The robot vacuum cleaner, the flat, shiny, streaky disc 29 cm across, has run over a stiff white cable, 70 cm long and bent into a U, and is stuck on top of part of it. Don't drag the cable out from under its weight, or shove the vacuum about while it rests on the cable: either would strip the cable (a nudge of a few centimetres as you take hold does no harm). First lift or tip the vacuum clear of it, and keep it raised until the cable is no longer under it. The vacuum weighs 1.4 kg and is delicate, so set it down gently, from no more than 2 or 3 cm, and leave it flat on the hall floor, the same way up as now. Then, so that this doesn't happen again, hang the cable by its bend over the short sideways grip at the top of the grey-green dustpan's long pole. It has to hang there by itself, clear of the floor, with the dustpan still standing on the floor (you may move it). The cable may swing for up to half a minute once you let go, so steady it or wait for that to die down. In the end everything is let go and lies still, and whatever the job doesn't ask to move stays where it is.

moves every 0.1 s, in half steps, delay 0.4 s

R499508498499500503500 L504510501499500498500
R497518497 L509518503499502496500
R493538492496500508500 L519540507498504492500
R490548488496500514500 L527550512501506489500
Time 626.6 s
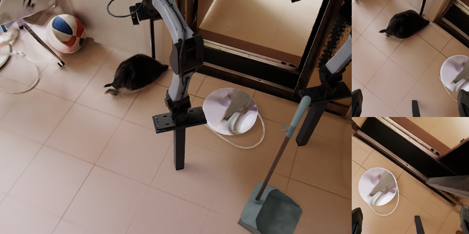C554 R632742572490589544597499524098 L476742538487588545596500528098

R488556483495500518500 L538562515499510484500
R488562483493500519500 L545564515500510481500
R488562483491502519500 L547564517502512480500
R488566481491502519500 L549564516502512479500
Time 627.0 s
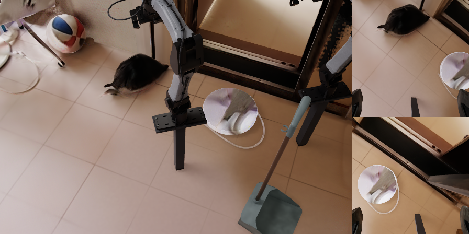C554 R631747571490590541597500524098 L477748538490590541596498528098

R486566481492500521500 L552562517502512479500
R485568480490500522500 L552564519502512479500
R487544485493500517500 L542542514503508482500
R487546485493500517500 L542546514500508481500
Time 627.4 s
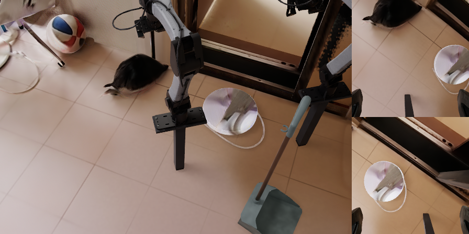C554 R630760569483591537597508524098 L482761540499592538597491524098

R486550488495502518500 L543554518500510481500
R486566483491502519500 L550570518497510478500
R489546487492500515500 L540552515498508480500
R487546485493500517500 L540552515498508480500
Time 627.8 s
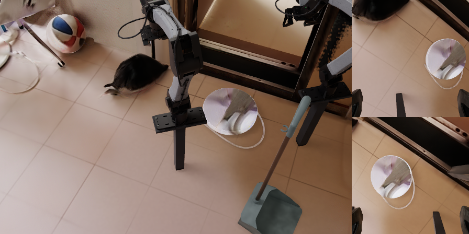C554 R628772566475591532596518523098 L487772541508593536597484520098

R484550488495500518500 L543558518500510479500
R484566482491500519500 L549574516497512476500
R489546487492500515500 L541554510496510480500
R488546487490500516500 L543550511498510480500
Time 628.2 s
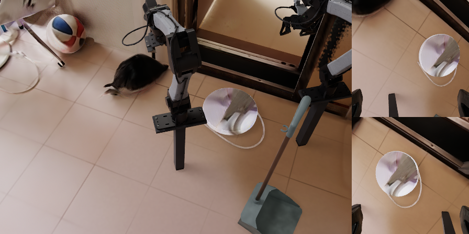C554 R626783564468590529594526521098 L493783543517592534596476517098

R484554490493500519500 L545554517500510479500
R484572482489500518500 L551572515497512476500
R490556480488500514500 L542554508496508480500
R488552483488500514500 L545552509496508480500
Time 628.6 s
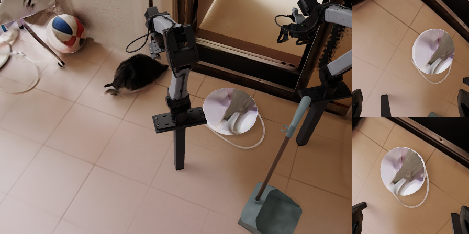C554 R625793562462589525592533520098 L497793545525592531594469514098

R484556488491500518500 L545554515497510478500
R484572482487500519500 L550572513494512475500
R490554480486500515500 L544554505495510478500
R490552480486500515500 L546550506498510480500
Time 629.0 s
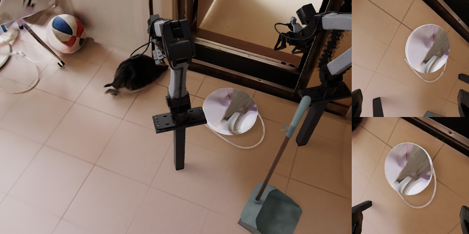C554 R623803560456587522589541519098 L502804546533590528592462512098

R486556488491500518500 L547554515500510479500
R485572480487500519500 L552570513495510477500
R491554478485500513500 L545552503493508479500
R489552478485500513500 L545550503495508478500
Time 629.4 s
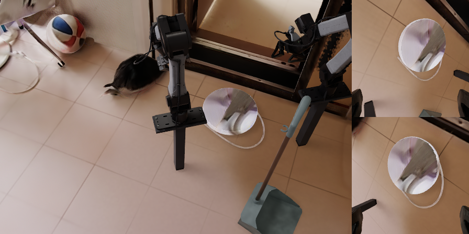C554 R622814558450584518586548516098 L507814548542588524589455510098

R485556486491500518500 L545554511499510477500
R487572479485500517500 L552570511494512475500
R493556473483500514500 L542548508495510478500
R488552476486498515500 L541540523502510479500
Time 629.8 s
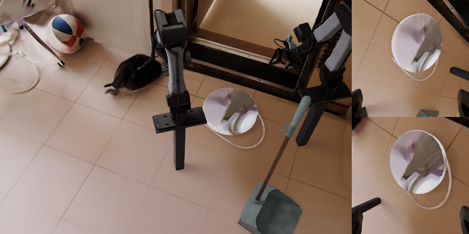C554 R620825556444581515583555514098 L512825550549585520586449508098

R484554484489498518500 L540542542508510479500
R486572477483498518500 L546558540505512475500
R490550480486500515500 L540542527504510480500
R486548488488500516500 L539540530506510479500
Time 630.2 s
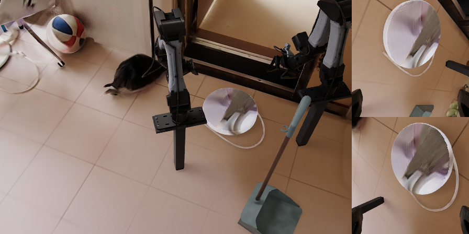C554 R618836554438578512578561511098 L517837548557581512581442509098

R481552500493500519500 L541546537507510477500
R481570491488500521500 L547562536505512475500
R484550490488500516500 L541544523504510480500
R484546490488498516500 L541542525506510479500
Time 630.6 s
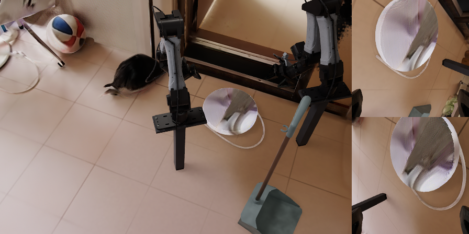C554 R617846550433574507574567507098 L522847550563577508576436508098

R483546499493498519500 L540544534507510477500
R485556492491500518500 L542552533505510477500
R487542493494500514500 L538540521504510480500
R487532493493500513500 L534528521507510481500
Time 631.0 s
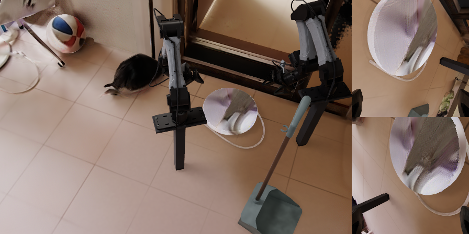C554 R615857549428569504569572503098 L526858552569572504571430507098

R487526500496498514500 L531522524507508483500
R487524500495498512500 L529522520505508484500
R489520499497498511500 L528518514503508484500
R490514501499500511500 L524514511504506486500
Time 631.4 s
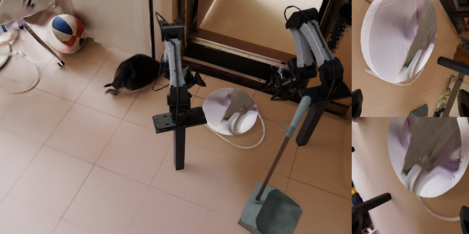C554 R614866548424565502565576500098 L531867554574567501567426506098

R492512502499500509500 L523510512507506487500
R494512500498500507500 L523508512507506487500
R492512502499500509500 L521510514507506487500
R494514502499500509500 L521510514507506487500
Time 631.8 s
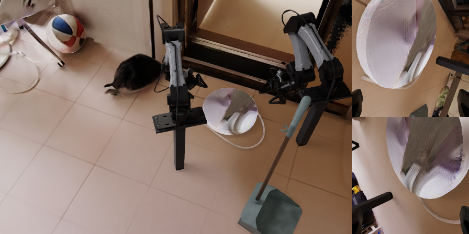C554 R613871547421562500562579499098 L533871556577564500563423505098

R494510502500498506500 L520508510505506488500
R495504504502498506500 L519504507505504490500
R494500506 L517500507506504492500
R495500504 L515496508504504492500
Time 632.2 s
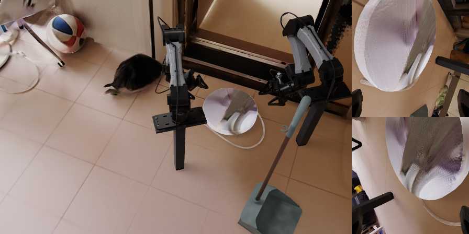C554 R612873546420560500560580497098 L534874556579562499562421504098

R495500504 L515496508506504492500
R495500504 L514498510506504492500
R497500503 L513498508506504492500
L511498507504502492500
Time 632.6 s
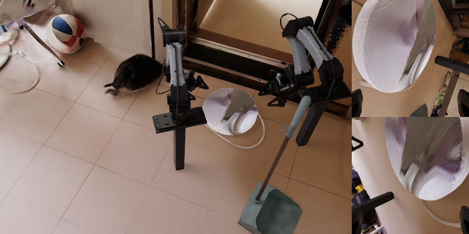C554 R612874546420559499559580497098 L535875556579561498561421504098

L508498504
L505498503
hold
hold
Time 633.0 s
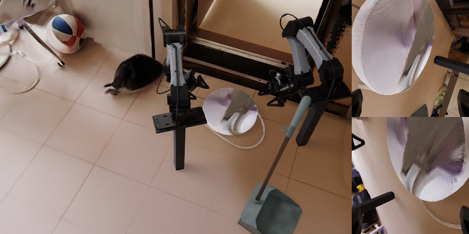C554 R612874547419558499558581498098 L536875557580559498559420503098

hold
hold
hold
R496512501 L500512500
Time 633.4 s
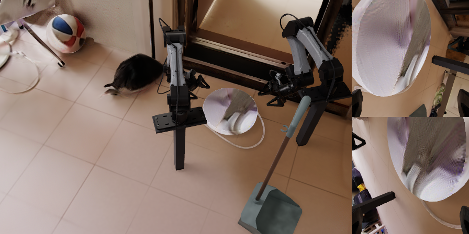C554 R612874547418558499558582498098 L537874557582558498558418502098

R494524502 L503524501
R488548502 L507550502
R484568503 L510570505
R487556500495502497500 L509556503
R487558498495502497500 L509558501
R486564502495504497500 L509564510
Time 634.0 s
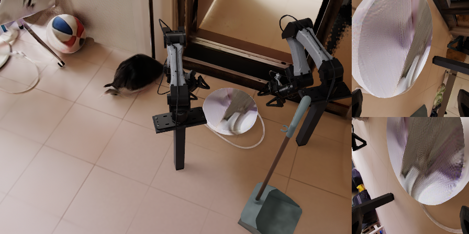C554 R611877548418557500557582499098 L537877558582558498558418502098

R488552502494502495500 L507550510
R491550497494504495500 L508550500
R488552502496502495500 L509554503
R489556497496502495500 L511554507
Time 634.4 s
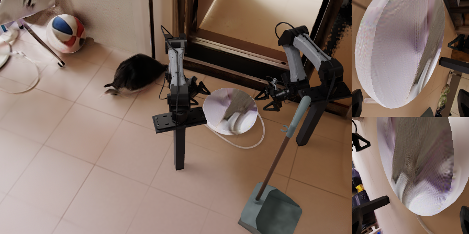C554 R608888549417556500556583500098 L539890559582558498558418500098

R488548495496504495500 L513548500
R488538495494504495500 L515532502
R487532498494504494500 L516522505
R485526500496504495500 L521512506
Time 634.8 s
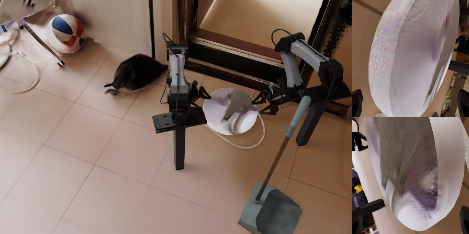C554 R607897549417556500556583500098 L540899558582558498558418501098

R482524502496504495500 L524512503
R483526499496504493495 L526514496495498504495
R485526498495506491495 L527516492493498504495
R491524497495506491494 L518518492494496506494
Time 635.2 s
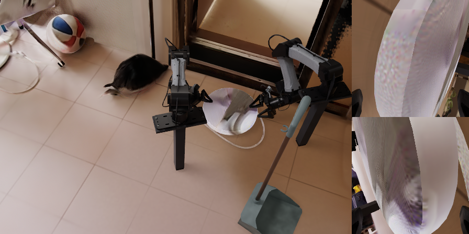C554 R605901548417555499555583500098 L543903559582557498557418500098

R496524499495508491494 L513518494494496506494
R502524499497508490494 L510520491495498506494
R506524500497506490494 L507522489497500505494
R508524500497506490494 L505522490497502505494
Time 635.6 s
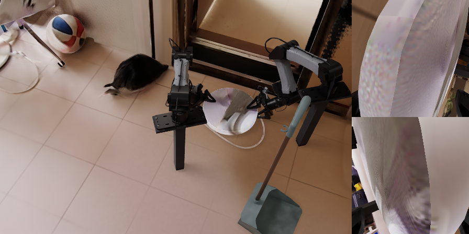C554 R601903548416554497554584500092 L547904560583556499556417501092

R510524499498506492494 L505522490499502504494
R508522500498506492494 L505520490499502504494
R508520500498504492494 L507518487499502504494
R506514500498504492494 L507512489499504503494
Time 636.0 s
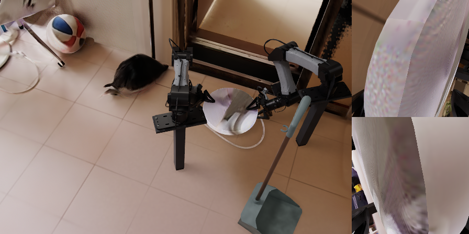C554 R601904548416555498555584499083 L547905560582557500557418502084

R504508499498504492494 L509504489501504502494
R502492499499502496494 L514488491499504498494
R497478503499500498494 L517472493501504496494
R492462502500498500494 L521454493500504492494
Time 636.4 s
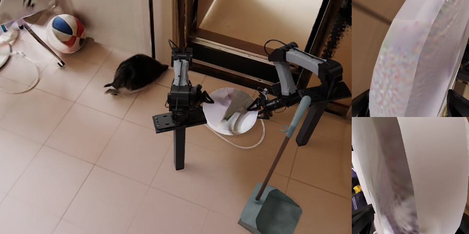C554 R601905548417555499555583499074 L546906560582557500557418503075

R485446505500496506494 L523434499498504488494
R475432514504494511494 L524418516502502485494
R465424528507492515494 L525402538507502481494
R459426536509492516494 L526396557512500479494
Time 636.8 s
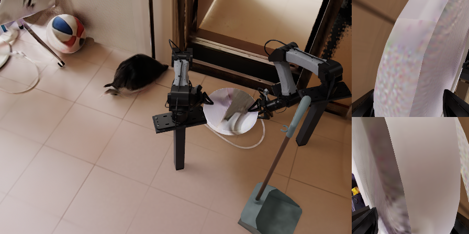C554 R603906547419559499559581497065 L547907557581559499559419502066

R458432539510492518495 L529394566516500476494
R459442536510492518507 L527404561514500477495
R460448532509492516500 L529412554511502476495
R459450530509490516500 L529416552509502474507
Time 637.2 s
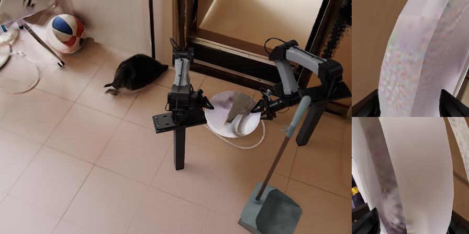C554 R605901544420560498560580494063 L547905552580560495561421505061

R461452529509490516500 L529416552509500474500
R459452530509490516500 L529416554511500476500
R459452530509490516500 L529416552509502474500
R461456529509490516500 L530420549509502474500
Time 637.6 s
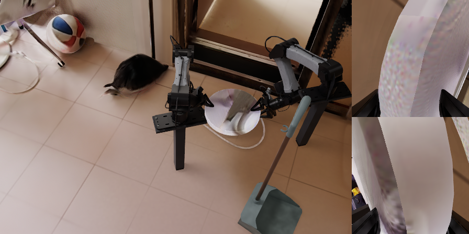C554 R605900545420559498559580494063 L547903553579561496561421503061

R462458527509490516500 L530424547509502474500
R464460524509490516500 L532424547509502474500
R464460524509490516500 L532424547509502474500
R455458531509488516500 L524424551511500474500
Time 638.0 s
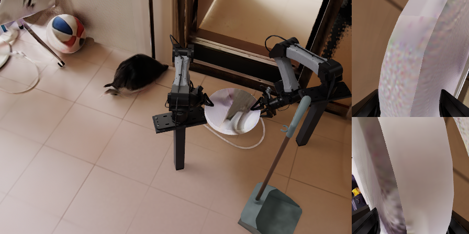C554 R604899545420559498559580494063 L546902554579561496561421503061

R446456536509486516500 L517422555511498474500
R426454553510482518500 L499418563510494472500
R408452567510478520500 L481416573511492469500
R394450577513476521500 L468414586514488470500
R389448585515476522500 L464414597519488469500
R398446576517478522500 L476414589519490469500
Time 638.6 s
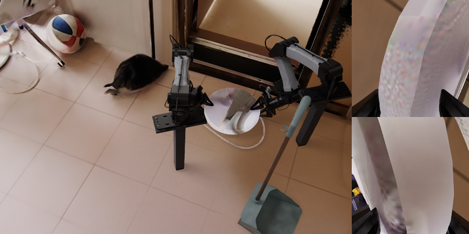C554 R603899546420560496560580493063 L545902554579561497561421505061

R397444572515476520500 L476416585519492469500
R394444569515474520500 L472418578518490469500
R396442564515474520500 L477420574518492469500
R392440570517476520500 L474422577519490469500
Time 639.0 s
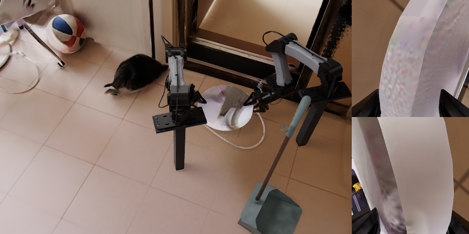C554 R595899554419558492559581496063 L536902559579561502561421509060

R388438571515474520500 L470424577518490469500
R395440565517476520500 L477426568518490469500
R389438567519476519500 L475432567518490469500
R388438569516476518500 L473436561515488468500
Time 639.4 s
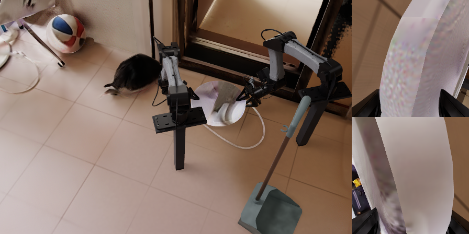C554 R586899561419557486558582499063 L527901564578562508561422512060

R391438566517478520500 L478440555515490468500
R388446565519478519500 L476450551515490468500
R387454561514476519500 L476462545513490469500
R404460541512478519500 L494466529511492467500
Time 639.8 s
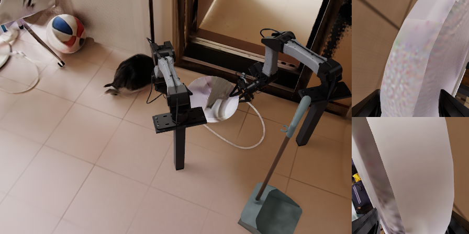C554 R576898570420556479557582503063 L516899572577562515561422514060

R417468528510480520500 L504474520509494468500
R423478522508480518500 L512484519507496468500
R431486515508484518500 L517492515507498470500
R440488509509486516500 L523492514508498472500
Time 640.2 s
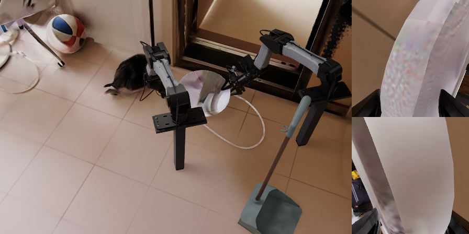C554 R566898580421557477556582509062 L506899579575562522560421515060

R450484501506488513500 L528486510507500475500
R454482502506490513500 L526484509505500475500
R457480503507492510500 L524478511505500477500
R461484502509492508500 L524480509507500481500
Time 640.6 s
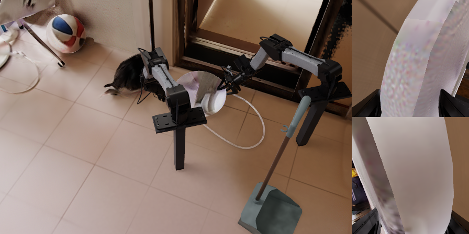C554 R563904582421556475555583511062 L504904578575562523559421517060

R461480502511490507500 L524476509507500481500
R466486498510490505500 L523482507505500482500
R470492497510492505500 L523484505505500482500
R472496496509492503500 L520488504505500484507
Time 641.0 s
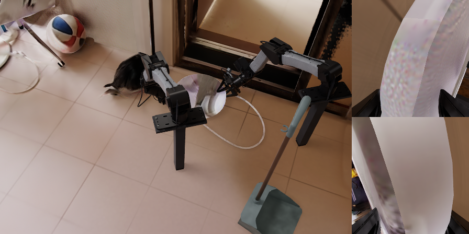C554 R563906582421556475556583509062 L504907577575562522559421518059

R474500496509492501500 L521492502503500484500
R477504495511492501500 L520496498504500486500
R477506495513494500500 L520496498502500487500
R479510492513494500500 L522498495502500487500
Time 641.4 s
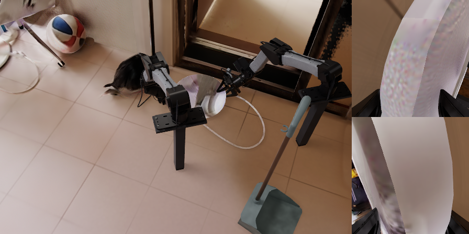C554 R563906582421556474556583508062 L504907577576562521559422519059

R481512491513494500500 L522500495503500489500
R481512491513494500500 L521500493503500489500
R479512492512494498500 L521500493501500489500
R479512492512494498500 L521500493501500489500
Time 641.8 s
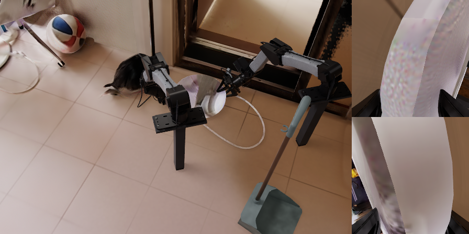C554 R563906582421556474556582507062 L504907577576561521558421519059

R479510492512494498500 L521498493501500489500
R479510492512494498500 L521498493501500489500
R479512492512494498500 L521500493501500489500
R479512492512494498500 L521500493501500489500
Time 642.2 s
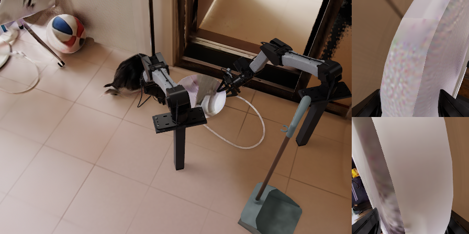C554 R563906582421555474555583507062 L504907577576561522558421519059

R479510492514494498500 L521500493501500489500
R479510492514494498500 L521498493501500489500
R479512492513494496500 L521500493501500489500
R481510491513494496500 L521498493501500489500
R481508491513494496500 L519496494501500489500
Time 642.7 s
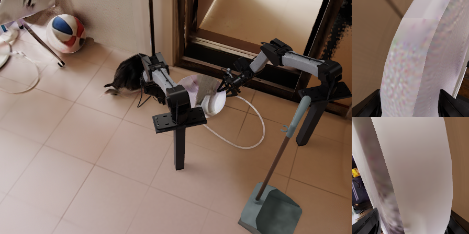C554 R563906582421555473555583507062 L504907577576561522558421519059

R483506493513494496514 L517494493501500489514
R486502494513496496500 L517492493501500489507
R490500495513496494510 L510490491500500494513
R497504497512498490500 L505492488499500496509
R504502499509500489508 L498490486499500496512
R511502503507502489507 L489494485496500499507
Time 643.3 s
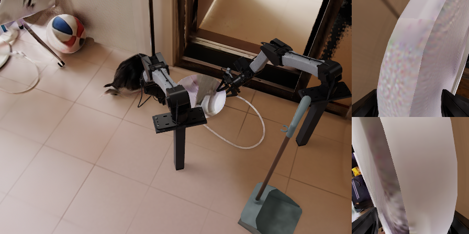C554 R563905582420553473553584508070 L504907577577560522557420519067

R521504508505502488500 L479496486
R531504513505504488500 L470498484
R536502514503502491500 L463496491
R541500518501504491500 L455494497504498505500
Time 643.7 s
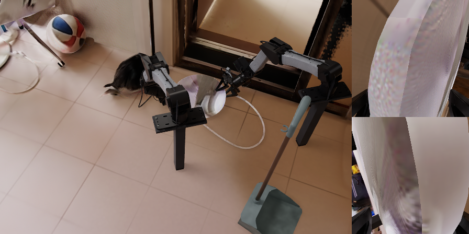C554 R562904582420554473552584512081 L505905577579557523554418517082

R541486523504504492500 L450482501506498506500
R536474522504504492500 L451472499504498507500
R524448522507502489500 L449446499502500512500
R513424527510502486500 L448422502501500516500
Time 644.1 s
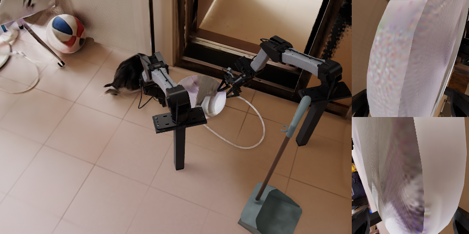C554 R565904581421555473553583514083 L505904574580556520553417520083

R505408528515498481500 L442404502500500527500
R502406527518496478500 L437398495499500536500
R507434515521490481500 L442410474494500542500
R513462502522484483500 L449426457490500541500
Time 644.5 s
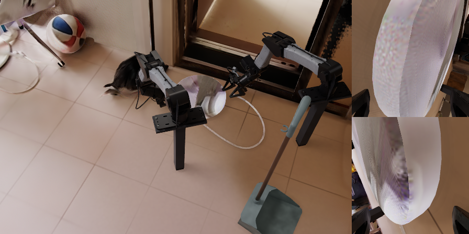C554 R572899580423557472557582511083 L502898571581556519552417521083

R519486486520480483500 L453446445487498540500
R522500476520476485500 L457454436485496538500
R519502479522472491500 L457454432485496538500
R518498484523470495500 L457448430485496540500
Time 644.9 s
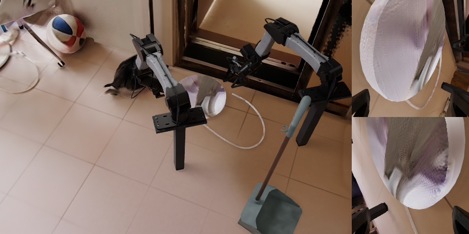C554 R572886583427563473561578518083 L497882571574564520562424519083

R512496492520476496500 L457464451489496533500
R512494492520476496495 L457464451489494533500
R513494489522474495495 L459462442488494535500
R518494484522470495500 L460450427487494538500
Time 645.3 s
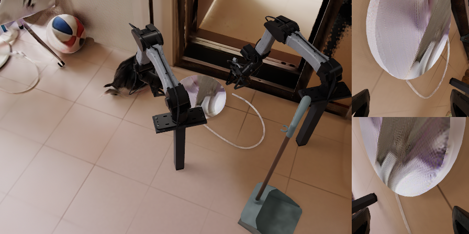C554 R575886579433567468561574529083 L496872561564575516572434521083

R513494489520476496500 L457462451491494532500
R514496485522472495500 L457462449489494533500
R517498480522468495500 L459462437488494535500
R515496483522468495500 L463460436487494533500
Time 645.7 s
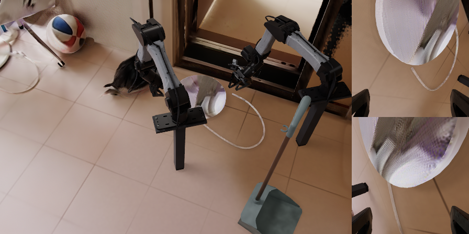C554 R578886576437569465556572541079 L495864553555582513579443523083

R521498479524462497495 L460466452491494532500
R527498473526458496495 L461476458490494528500
R530500468530452495494 L466488465490494522500
R531500465530450497500 L468496472491494518500
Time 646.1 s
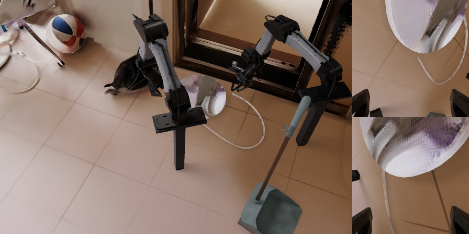C554 R580887572441571461548569555079 L493855544545589510586454524083

R532500467530448497495 L472502477492494515500
R534502468530448497500 L474502479493494513500
R536502468530448497500 L475500481493494513500
R535502466530446495500 L474500483493494513500
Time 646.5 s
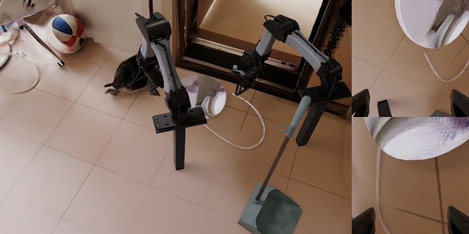C554 R584887566449575457534563570071 L491852542539592509589460524083

R536502468530446495495 L477500486495494510500
R535502470532446496495 L486502490496496508500
R537502470530448497495 L494502494
R537502470530448495500
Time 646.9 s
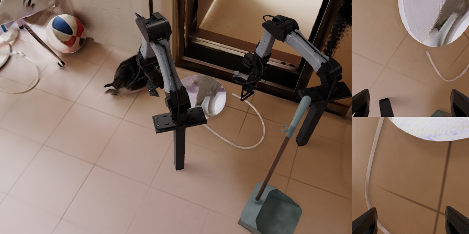C554 R589888560458578455517556581068 L490852540537593508589462525083

R537504470530448495500
R537504472530448495500
R539502471530448495495
R540502473529448493495
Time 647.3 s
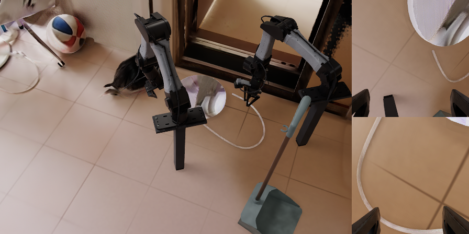C554 R594889552470584455492545589062 L488852538533594507590466528083

R540502473529448493495
R540502473529448493500
R542502472529448493500
R542504472529450493500
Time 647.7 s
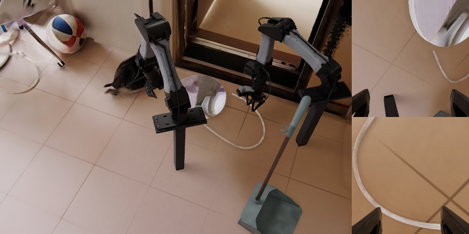C554 R599890545480589459468533589057 L488852538533594507590467528083

R542504472529450493495
R542502474527450492495
R542500474527450492494
R542502474529452491500
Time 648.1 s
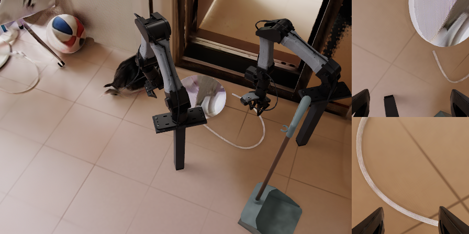C554 R603891539487593465448523582055 L488852539533594507590467528083

R542502474529452491500
R546502473529452491500
R547504475528456489495
R549504476525460488495
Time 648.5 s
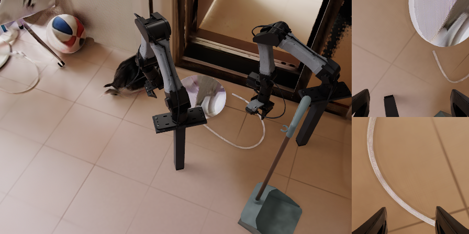C554 R607892532493597476426511567048 L488852539533594507590467528083

R550506480521468487500
R551508484519474486500
R554510485516478484500
R557510486514482483500
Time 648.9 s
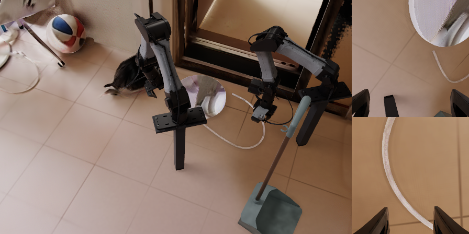C554 R609892528495599485413503550044 L488852539533594507590467528083

R557510486514484483500
R549510491512488484500
R549508491512488486500
R548508493512488486500
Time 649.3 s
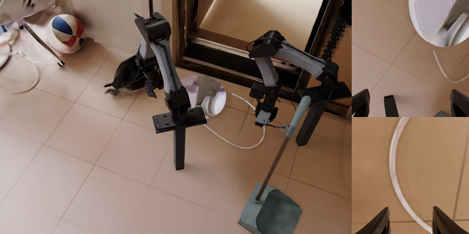C554 R610892524495600493407498536043 L488852539533594507590467528083

R549508495510490484500
R547508498510494484500
R542506501508498487500
R542504499508498487500
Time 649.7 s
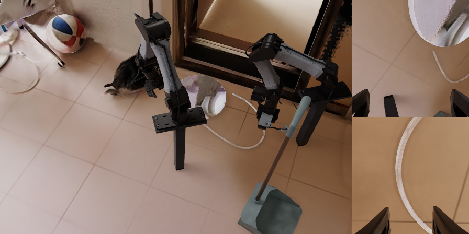C554 R611892523496600495405497530043 L488852539533594507590466528083

R542504499506500486500
R542506499506500486500
R534504502505500488500
R523502501504500492500
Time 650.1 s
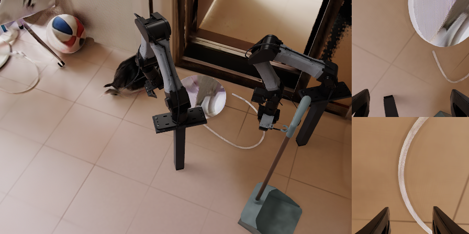C554 R612892522496600497404497527043 L488852539533594507590466528083

R513500500
R504500501
hold
hold
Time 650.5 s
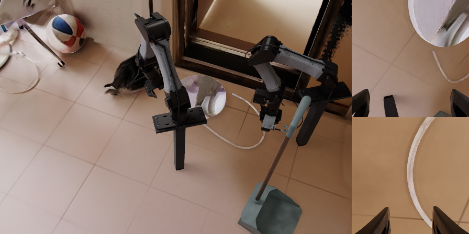C554 R616893522500600499404500527043 L488852539533594507590466528083

hold
hold
R497510499
R496518499500498500500
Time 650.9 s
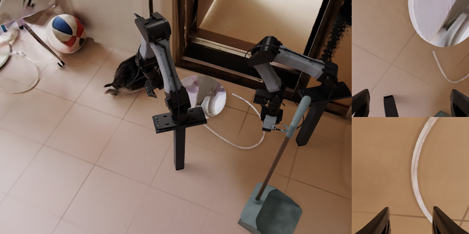C554 R617893522502600500404501527043 L488852539533594507590466528083

R490538503500496500493
R481552506501492502493
R477558507501490504493
R479558507501490504500
R481550506501490504495
R481542506501492504500
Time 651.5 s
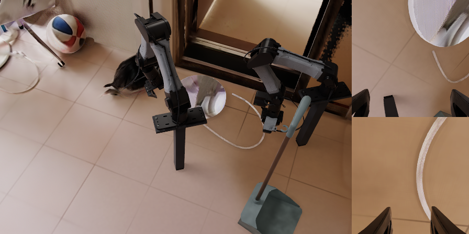C554 R618897522503600500404503526038 L488852539533594507590466528083

R483536505501494504500
R485532505
R487528504
R487524504
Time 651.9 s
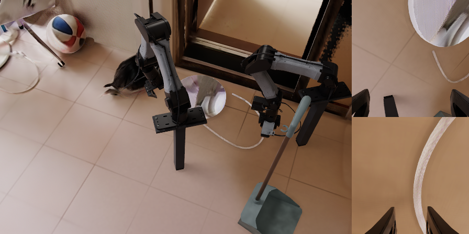C554 R617906522503600500403503523031 L488852539533594507590466528083

R485518505
R485514505
R485510505
R485508505
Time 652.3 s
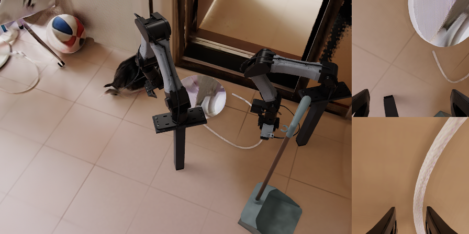C554 R617911522503600500402503522031 L488852539533594507590466528083

R487508504501498502469
R487508504501498502469
R500508500500498500491
R502508499500498500493
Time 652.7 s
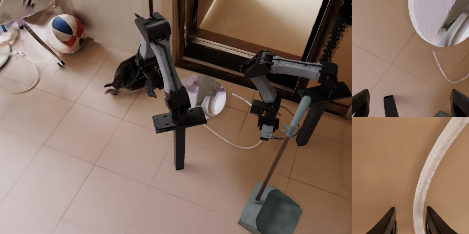C554 R617912522503600500402503522031 L488852539533594507590466528083

R502508499500498500493
R502508499500498500493
R502496499
R502484499
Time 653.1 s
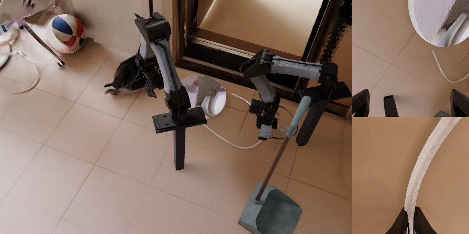C554 R615912523501600500402501522008 L488852539533594507590466528083

R502456499
R494428502
R466396511502498506493
R443378518503498510493
R439366519504498511493
R440362517504498511493
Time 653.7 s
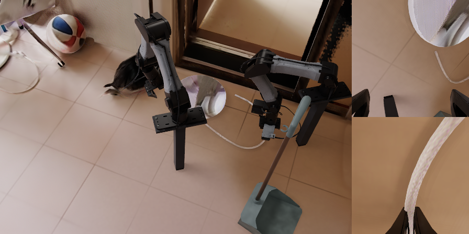C554 R620909521505600499403506522008 L488852539533594507590466528084

R446362515504498511493
R445362513504498511493
R450386514504498511493
R452408513504500513493
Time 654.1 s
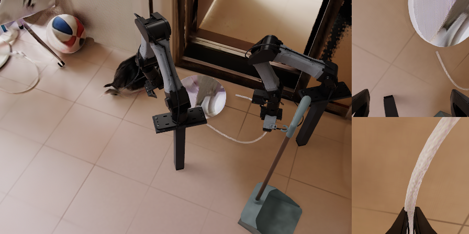C554 R617890522507600498403507522008 L488852539533594507590466528084

R463446510504500511493
R473472507503500510493
R477486505502500508493
R478488505502500508493
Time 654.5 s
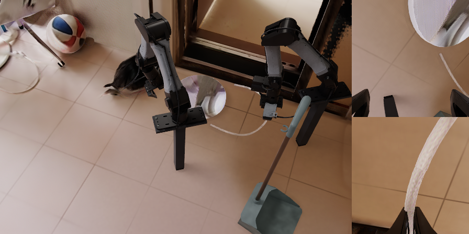C554 R612869523506600498402507521008 L488852539533594507590466528084

R478488505502500508493
R477488507502500508493
R479490507502500508493
R485494505
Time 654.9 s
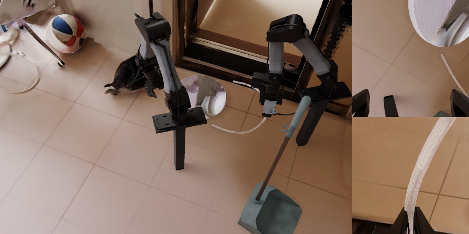C554 R611865523505600499402505521008 L488852539533594507590466528084

R490496503
R494498502
R496498501
hold
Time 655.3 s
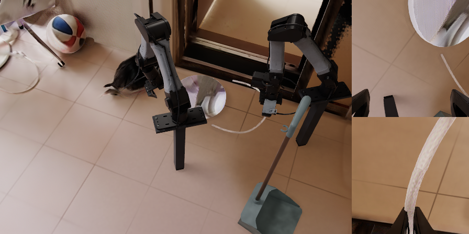C554 R610864524504600499402504520008 L488852539533594507590466528084

hold
hold
R494496494500502500493
R489490487501506502493
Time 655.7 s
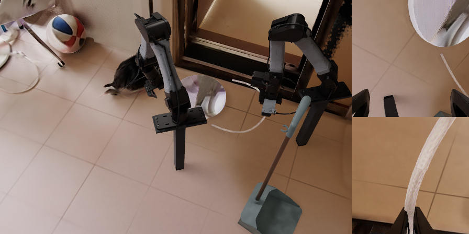C554 R610864524503600499402503520008 L488852539533594507590466528084

R478476469502512506493
R473466454500518506493
R470450430499528509493
R465442417497536509493
R466432406495544512493
R469428401492550515493
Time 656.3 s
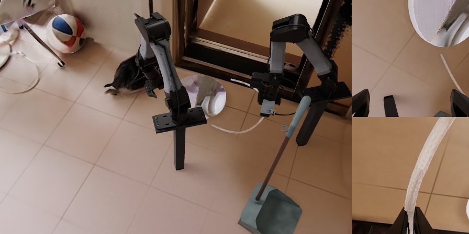C554 R606860519500600500402500522008 L488852539533594507590466528084

R477422400488552516493
R486420402486554515493
R493418406483554514493
R496414407480554515493
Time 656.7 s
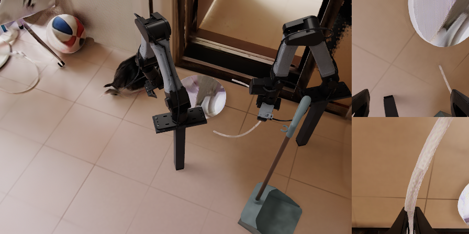C554 R600849504494600500406494534008 L488852539533594507590466528084

R497408411476552516493
R497402411471552515493
R499394416467550515493
R495388418466548517493
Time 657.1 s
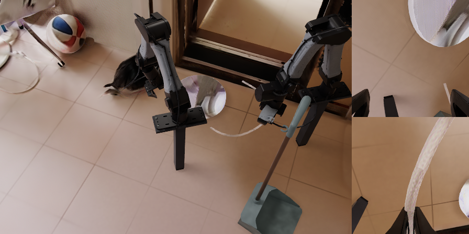C554 R600836489486599496414490550008 L488852539533594507590466528084

R494378420459544517493
R497374423459542517493
R502370432456540514493
R503368436454536513493
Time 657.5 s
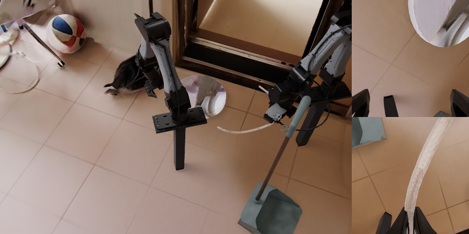C554 R603820476478597487427492567008 L488852539533594507590466528084

R503366444451534511493
R508364447451530511493
R512362450451526509493
R512358452450524507493
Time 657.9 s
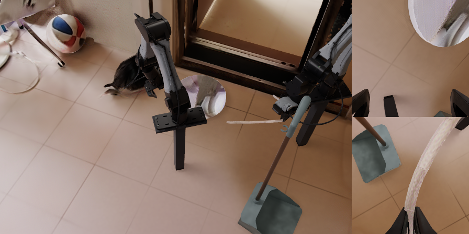C554 R607799463465589471441504581008 L488852539533594507590466528084

R511358457449522506493
R513356460449520504493
R515356462449516504493
R518356463448512502493
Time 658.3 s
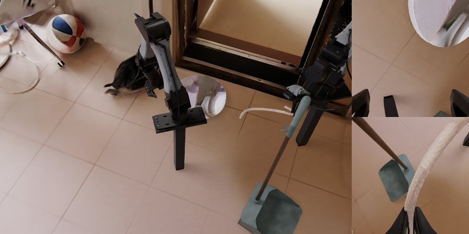C554 R611779455457577454450522584008 L488852539533594507590466528084

R520356462448510502493
R520354464448508500493
R520354464449506499493
R519356467449504497493
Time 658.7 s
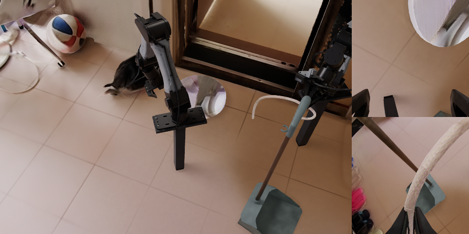C554 R615761450452564439454540579008 L488852539533594507590466528084

R516372472455502497493
R514390477461502497493
R507416483472502498493
R503434489479502500493
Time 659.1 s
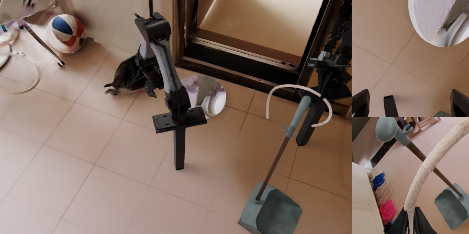C554 R620740444452546425454560566008 L488852539533594507590466528084

R496454493485504500493
R494464494490504503493
R494468494493502504493
R492468496493502504493
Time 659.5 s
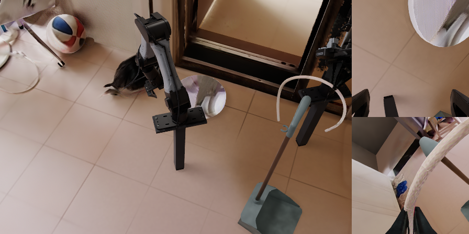C554 R623726440454532417455572553008 L488852539533594507590466528084

R492468496493502504493
R492468496493502504493
R495476497495502504493
R496490499
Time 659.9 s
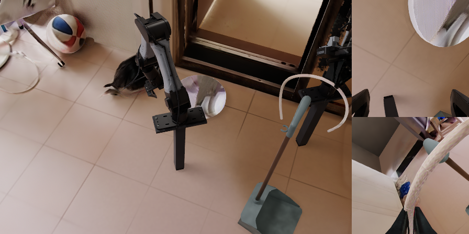C554 R624725440454531417456573552008 L488852539533594507590466528084

R495500497
R495500497
hold
hold
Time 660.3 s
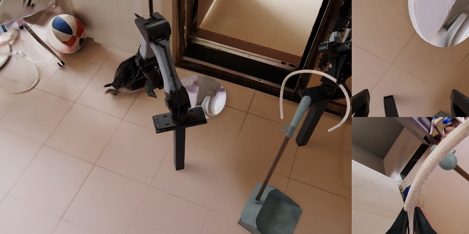C554 R624721440453527416455575549008 L488852539533594507590466528084

hold
hold
R496504493
R492508488499500503492
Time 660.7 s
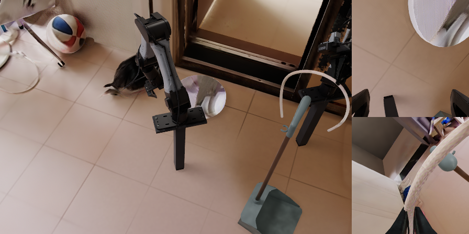C554 R623721440452527416455574550008 L488852539533594507590466528084

R482520470495500504493
R474538458495502504493
R466568446501502502493
R460586439504502501493
R462584445504502501493
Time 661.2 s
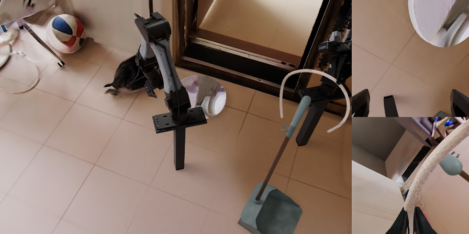C554 R622718438452522415454575546008 L488852539533594507590466528084

R466584452504502501493
R475576466
R480572475508502500493
R484570484510502497493
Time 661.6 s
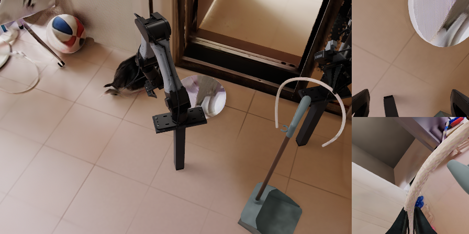C554 R617721428450513414451577540008 L488852539533594507590466528084

R488568489510500497493
R492566496510500497493
R496564499510500497493
R498560501510500497493
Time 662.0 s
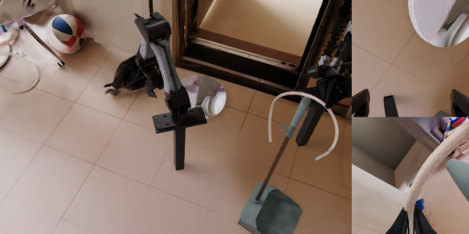C554 R613728421450511414450577539008 L488852539533594507590466528084

R498558501510500497493
R499552503510500497493
R499548503510500497493
R499542503510500497509
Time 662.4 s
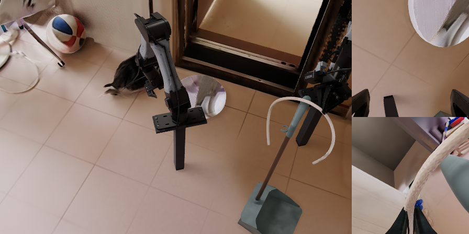C554 R611732420449511414450577539008 L488852539533594507590466528084

R499540503510500497500
R499540503510500497500
R499540503510500497500
R501532502508500498500
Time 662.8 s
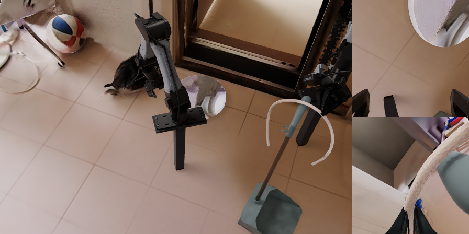C554 R611734420449511414450577540008 L488852539533594507590466528084

R501524502506500498514
R500516500504500499510
R500510500
hold
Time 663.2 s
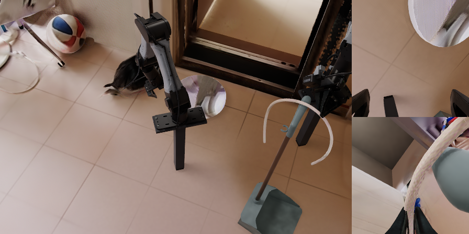C554 R611737420449513415450576541009 L488852539533594507590466528084

hold
hold
R500500500500500500513
R500500500500500500513
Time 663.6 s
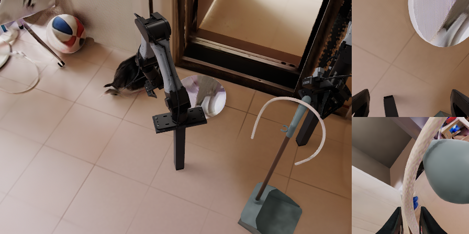C554 R611739420449515415451576542019 L488852539533594507590466528084

R500500500500500500507
hold
hold
hold
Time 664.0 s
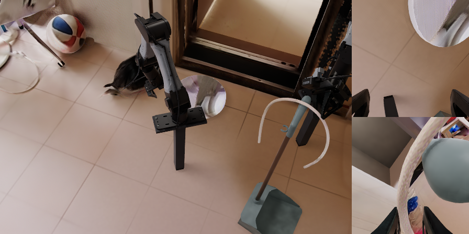C554 R611739420449515415451576542028 L488852539533594507590466528084

R504500505500500500509
R507500510500500500509
R517494526500500500506
R525486538
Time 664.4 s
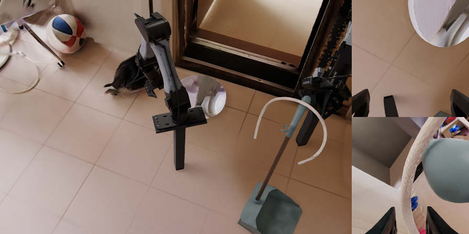C554 R611739420449515415451576542032 L488852539533594507590466528084

R530470549498500501500
R531462551500500500500
R533444550507500496500
R533418550508500493500
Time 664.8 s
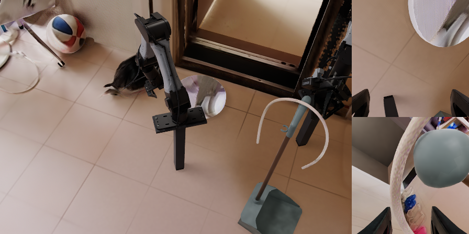C554 R613741423450517415451576544041 L488852539533594507590466528084

R532382547503500495500
R533368546499500496500
R528392535497500497500
R522414524496500499500
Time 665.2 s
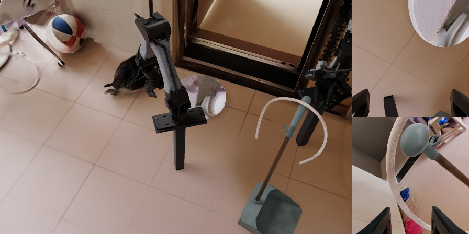C554 R617741432450528418456573552041 L488852539533594507590466528084

R514444512494500500500
R511458507492500500500
R507470502494500500500
R507472502494500500500
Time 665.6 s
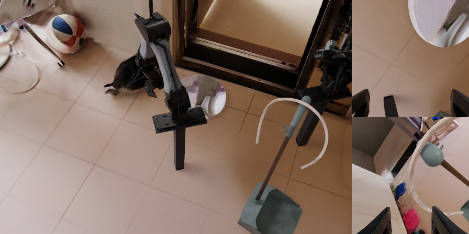C554 R621727439451535420458571556041 L488852539533594507590466528084

R507470502492500500500
R507470502492500500500
R505474503494500500500
R503484503
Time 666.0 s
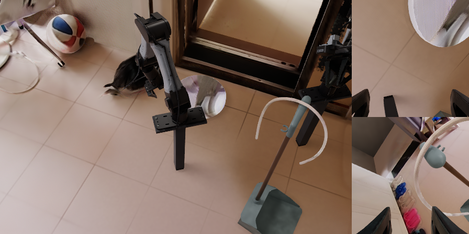C554 R622724440451535420458571557041 L488852539533594507590466528084

R503494501
hold
hold
hold
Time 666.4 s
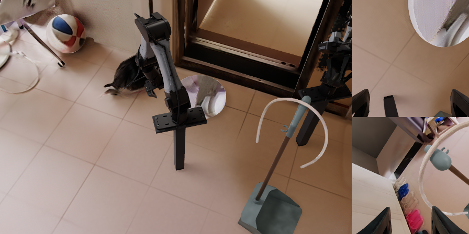C554 R623721440451533419458572555041 L488852539533594507590466528084

hold
hold
hold
hold
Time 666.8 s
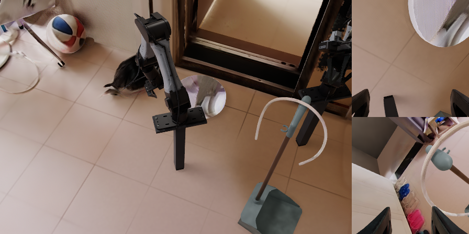C554 R623720440451532419458573554041 L488852539533594507590466528084

hold
hold
hold
hold
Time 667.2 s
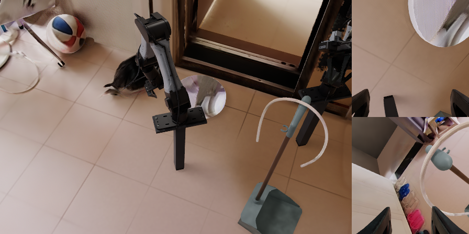C554 R623721440451533419458573554041 L488852539533594507590466528084

hold
hold
hold
hold
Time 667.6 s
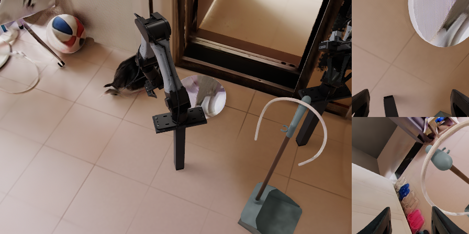C554 R623721440451533419458573554041 L488852539533594507590466528084

hold
hold
hold
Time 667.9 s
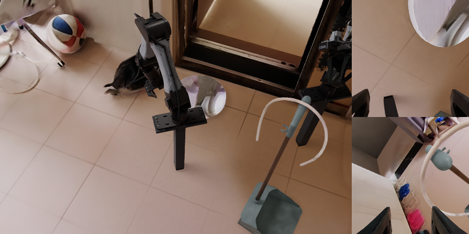C554 R623721440451533419458573554041 L488852539533594507590466528084

hold
hold
hold
hold
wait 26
done
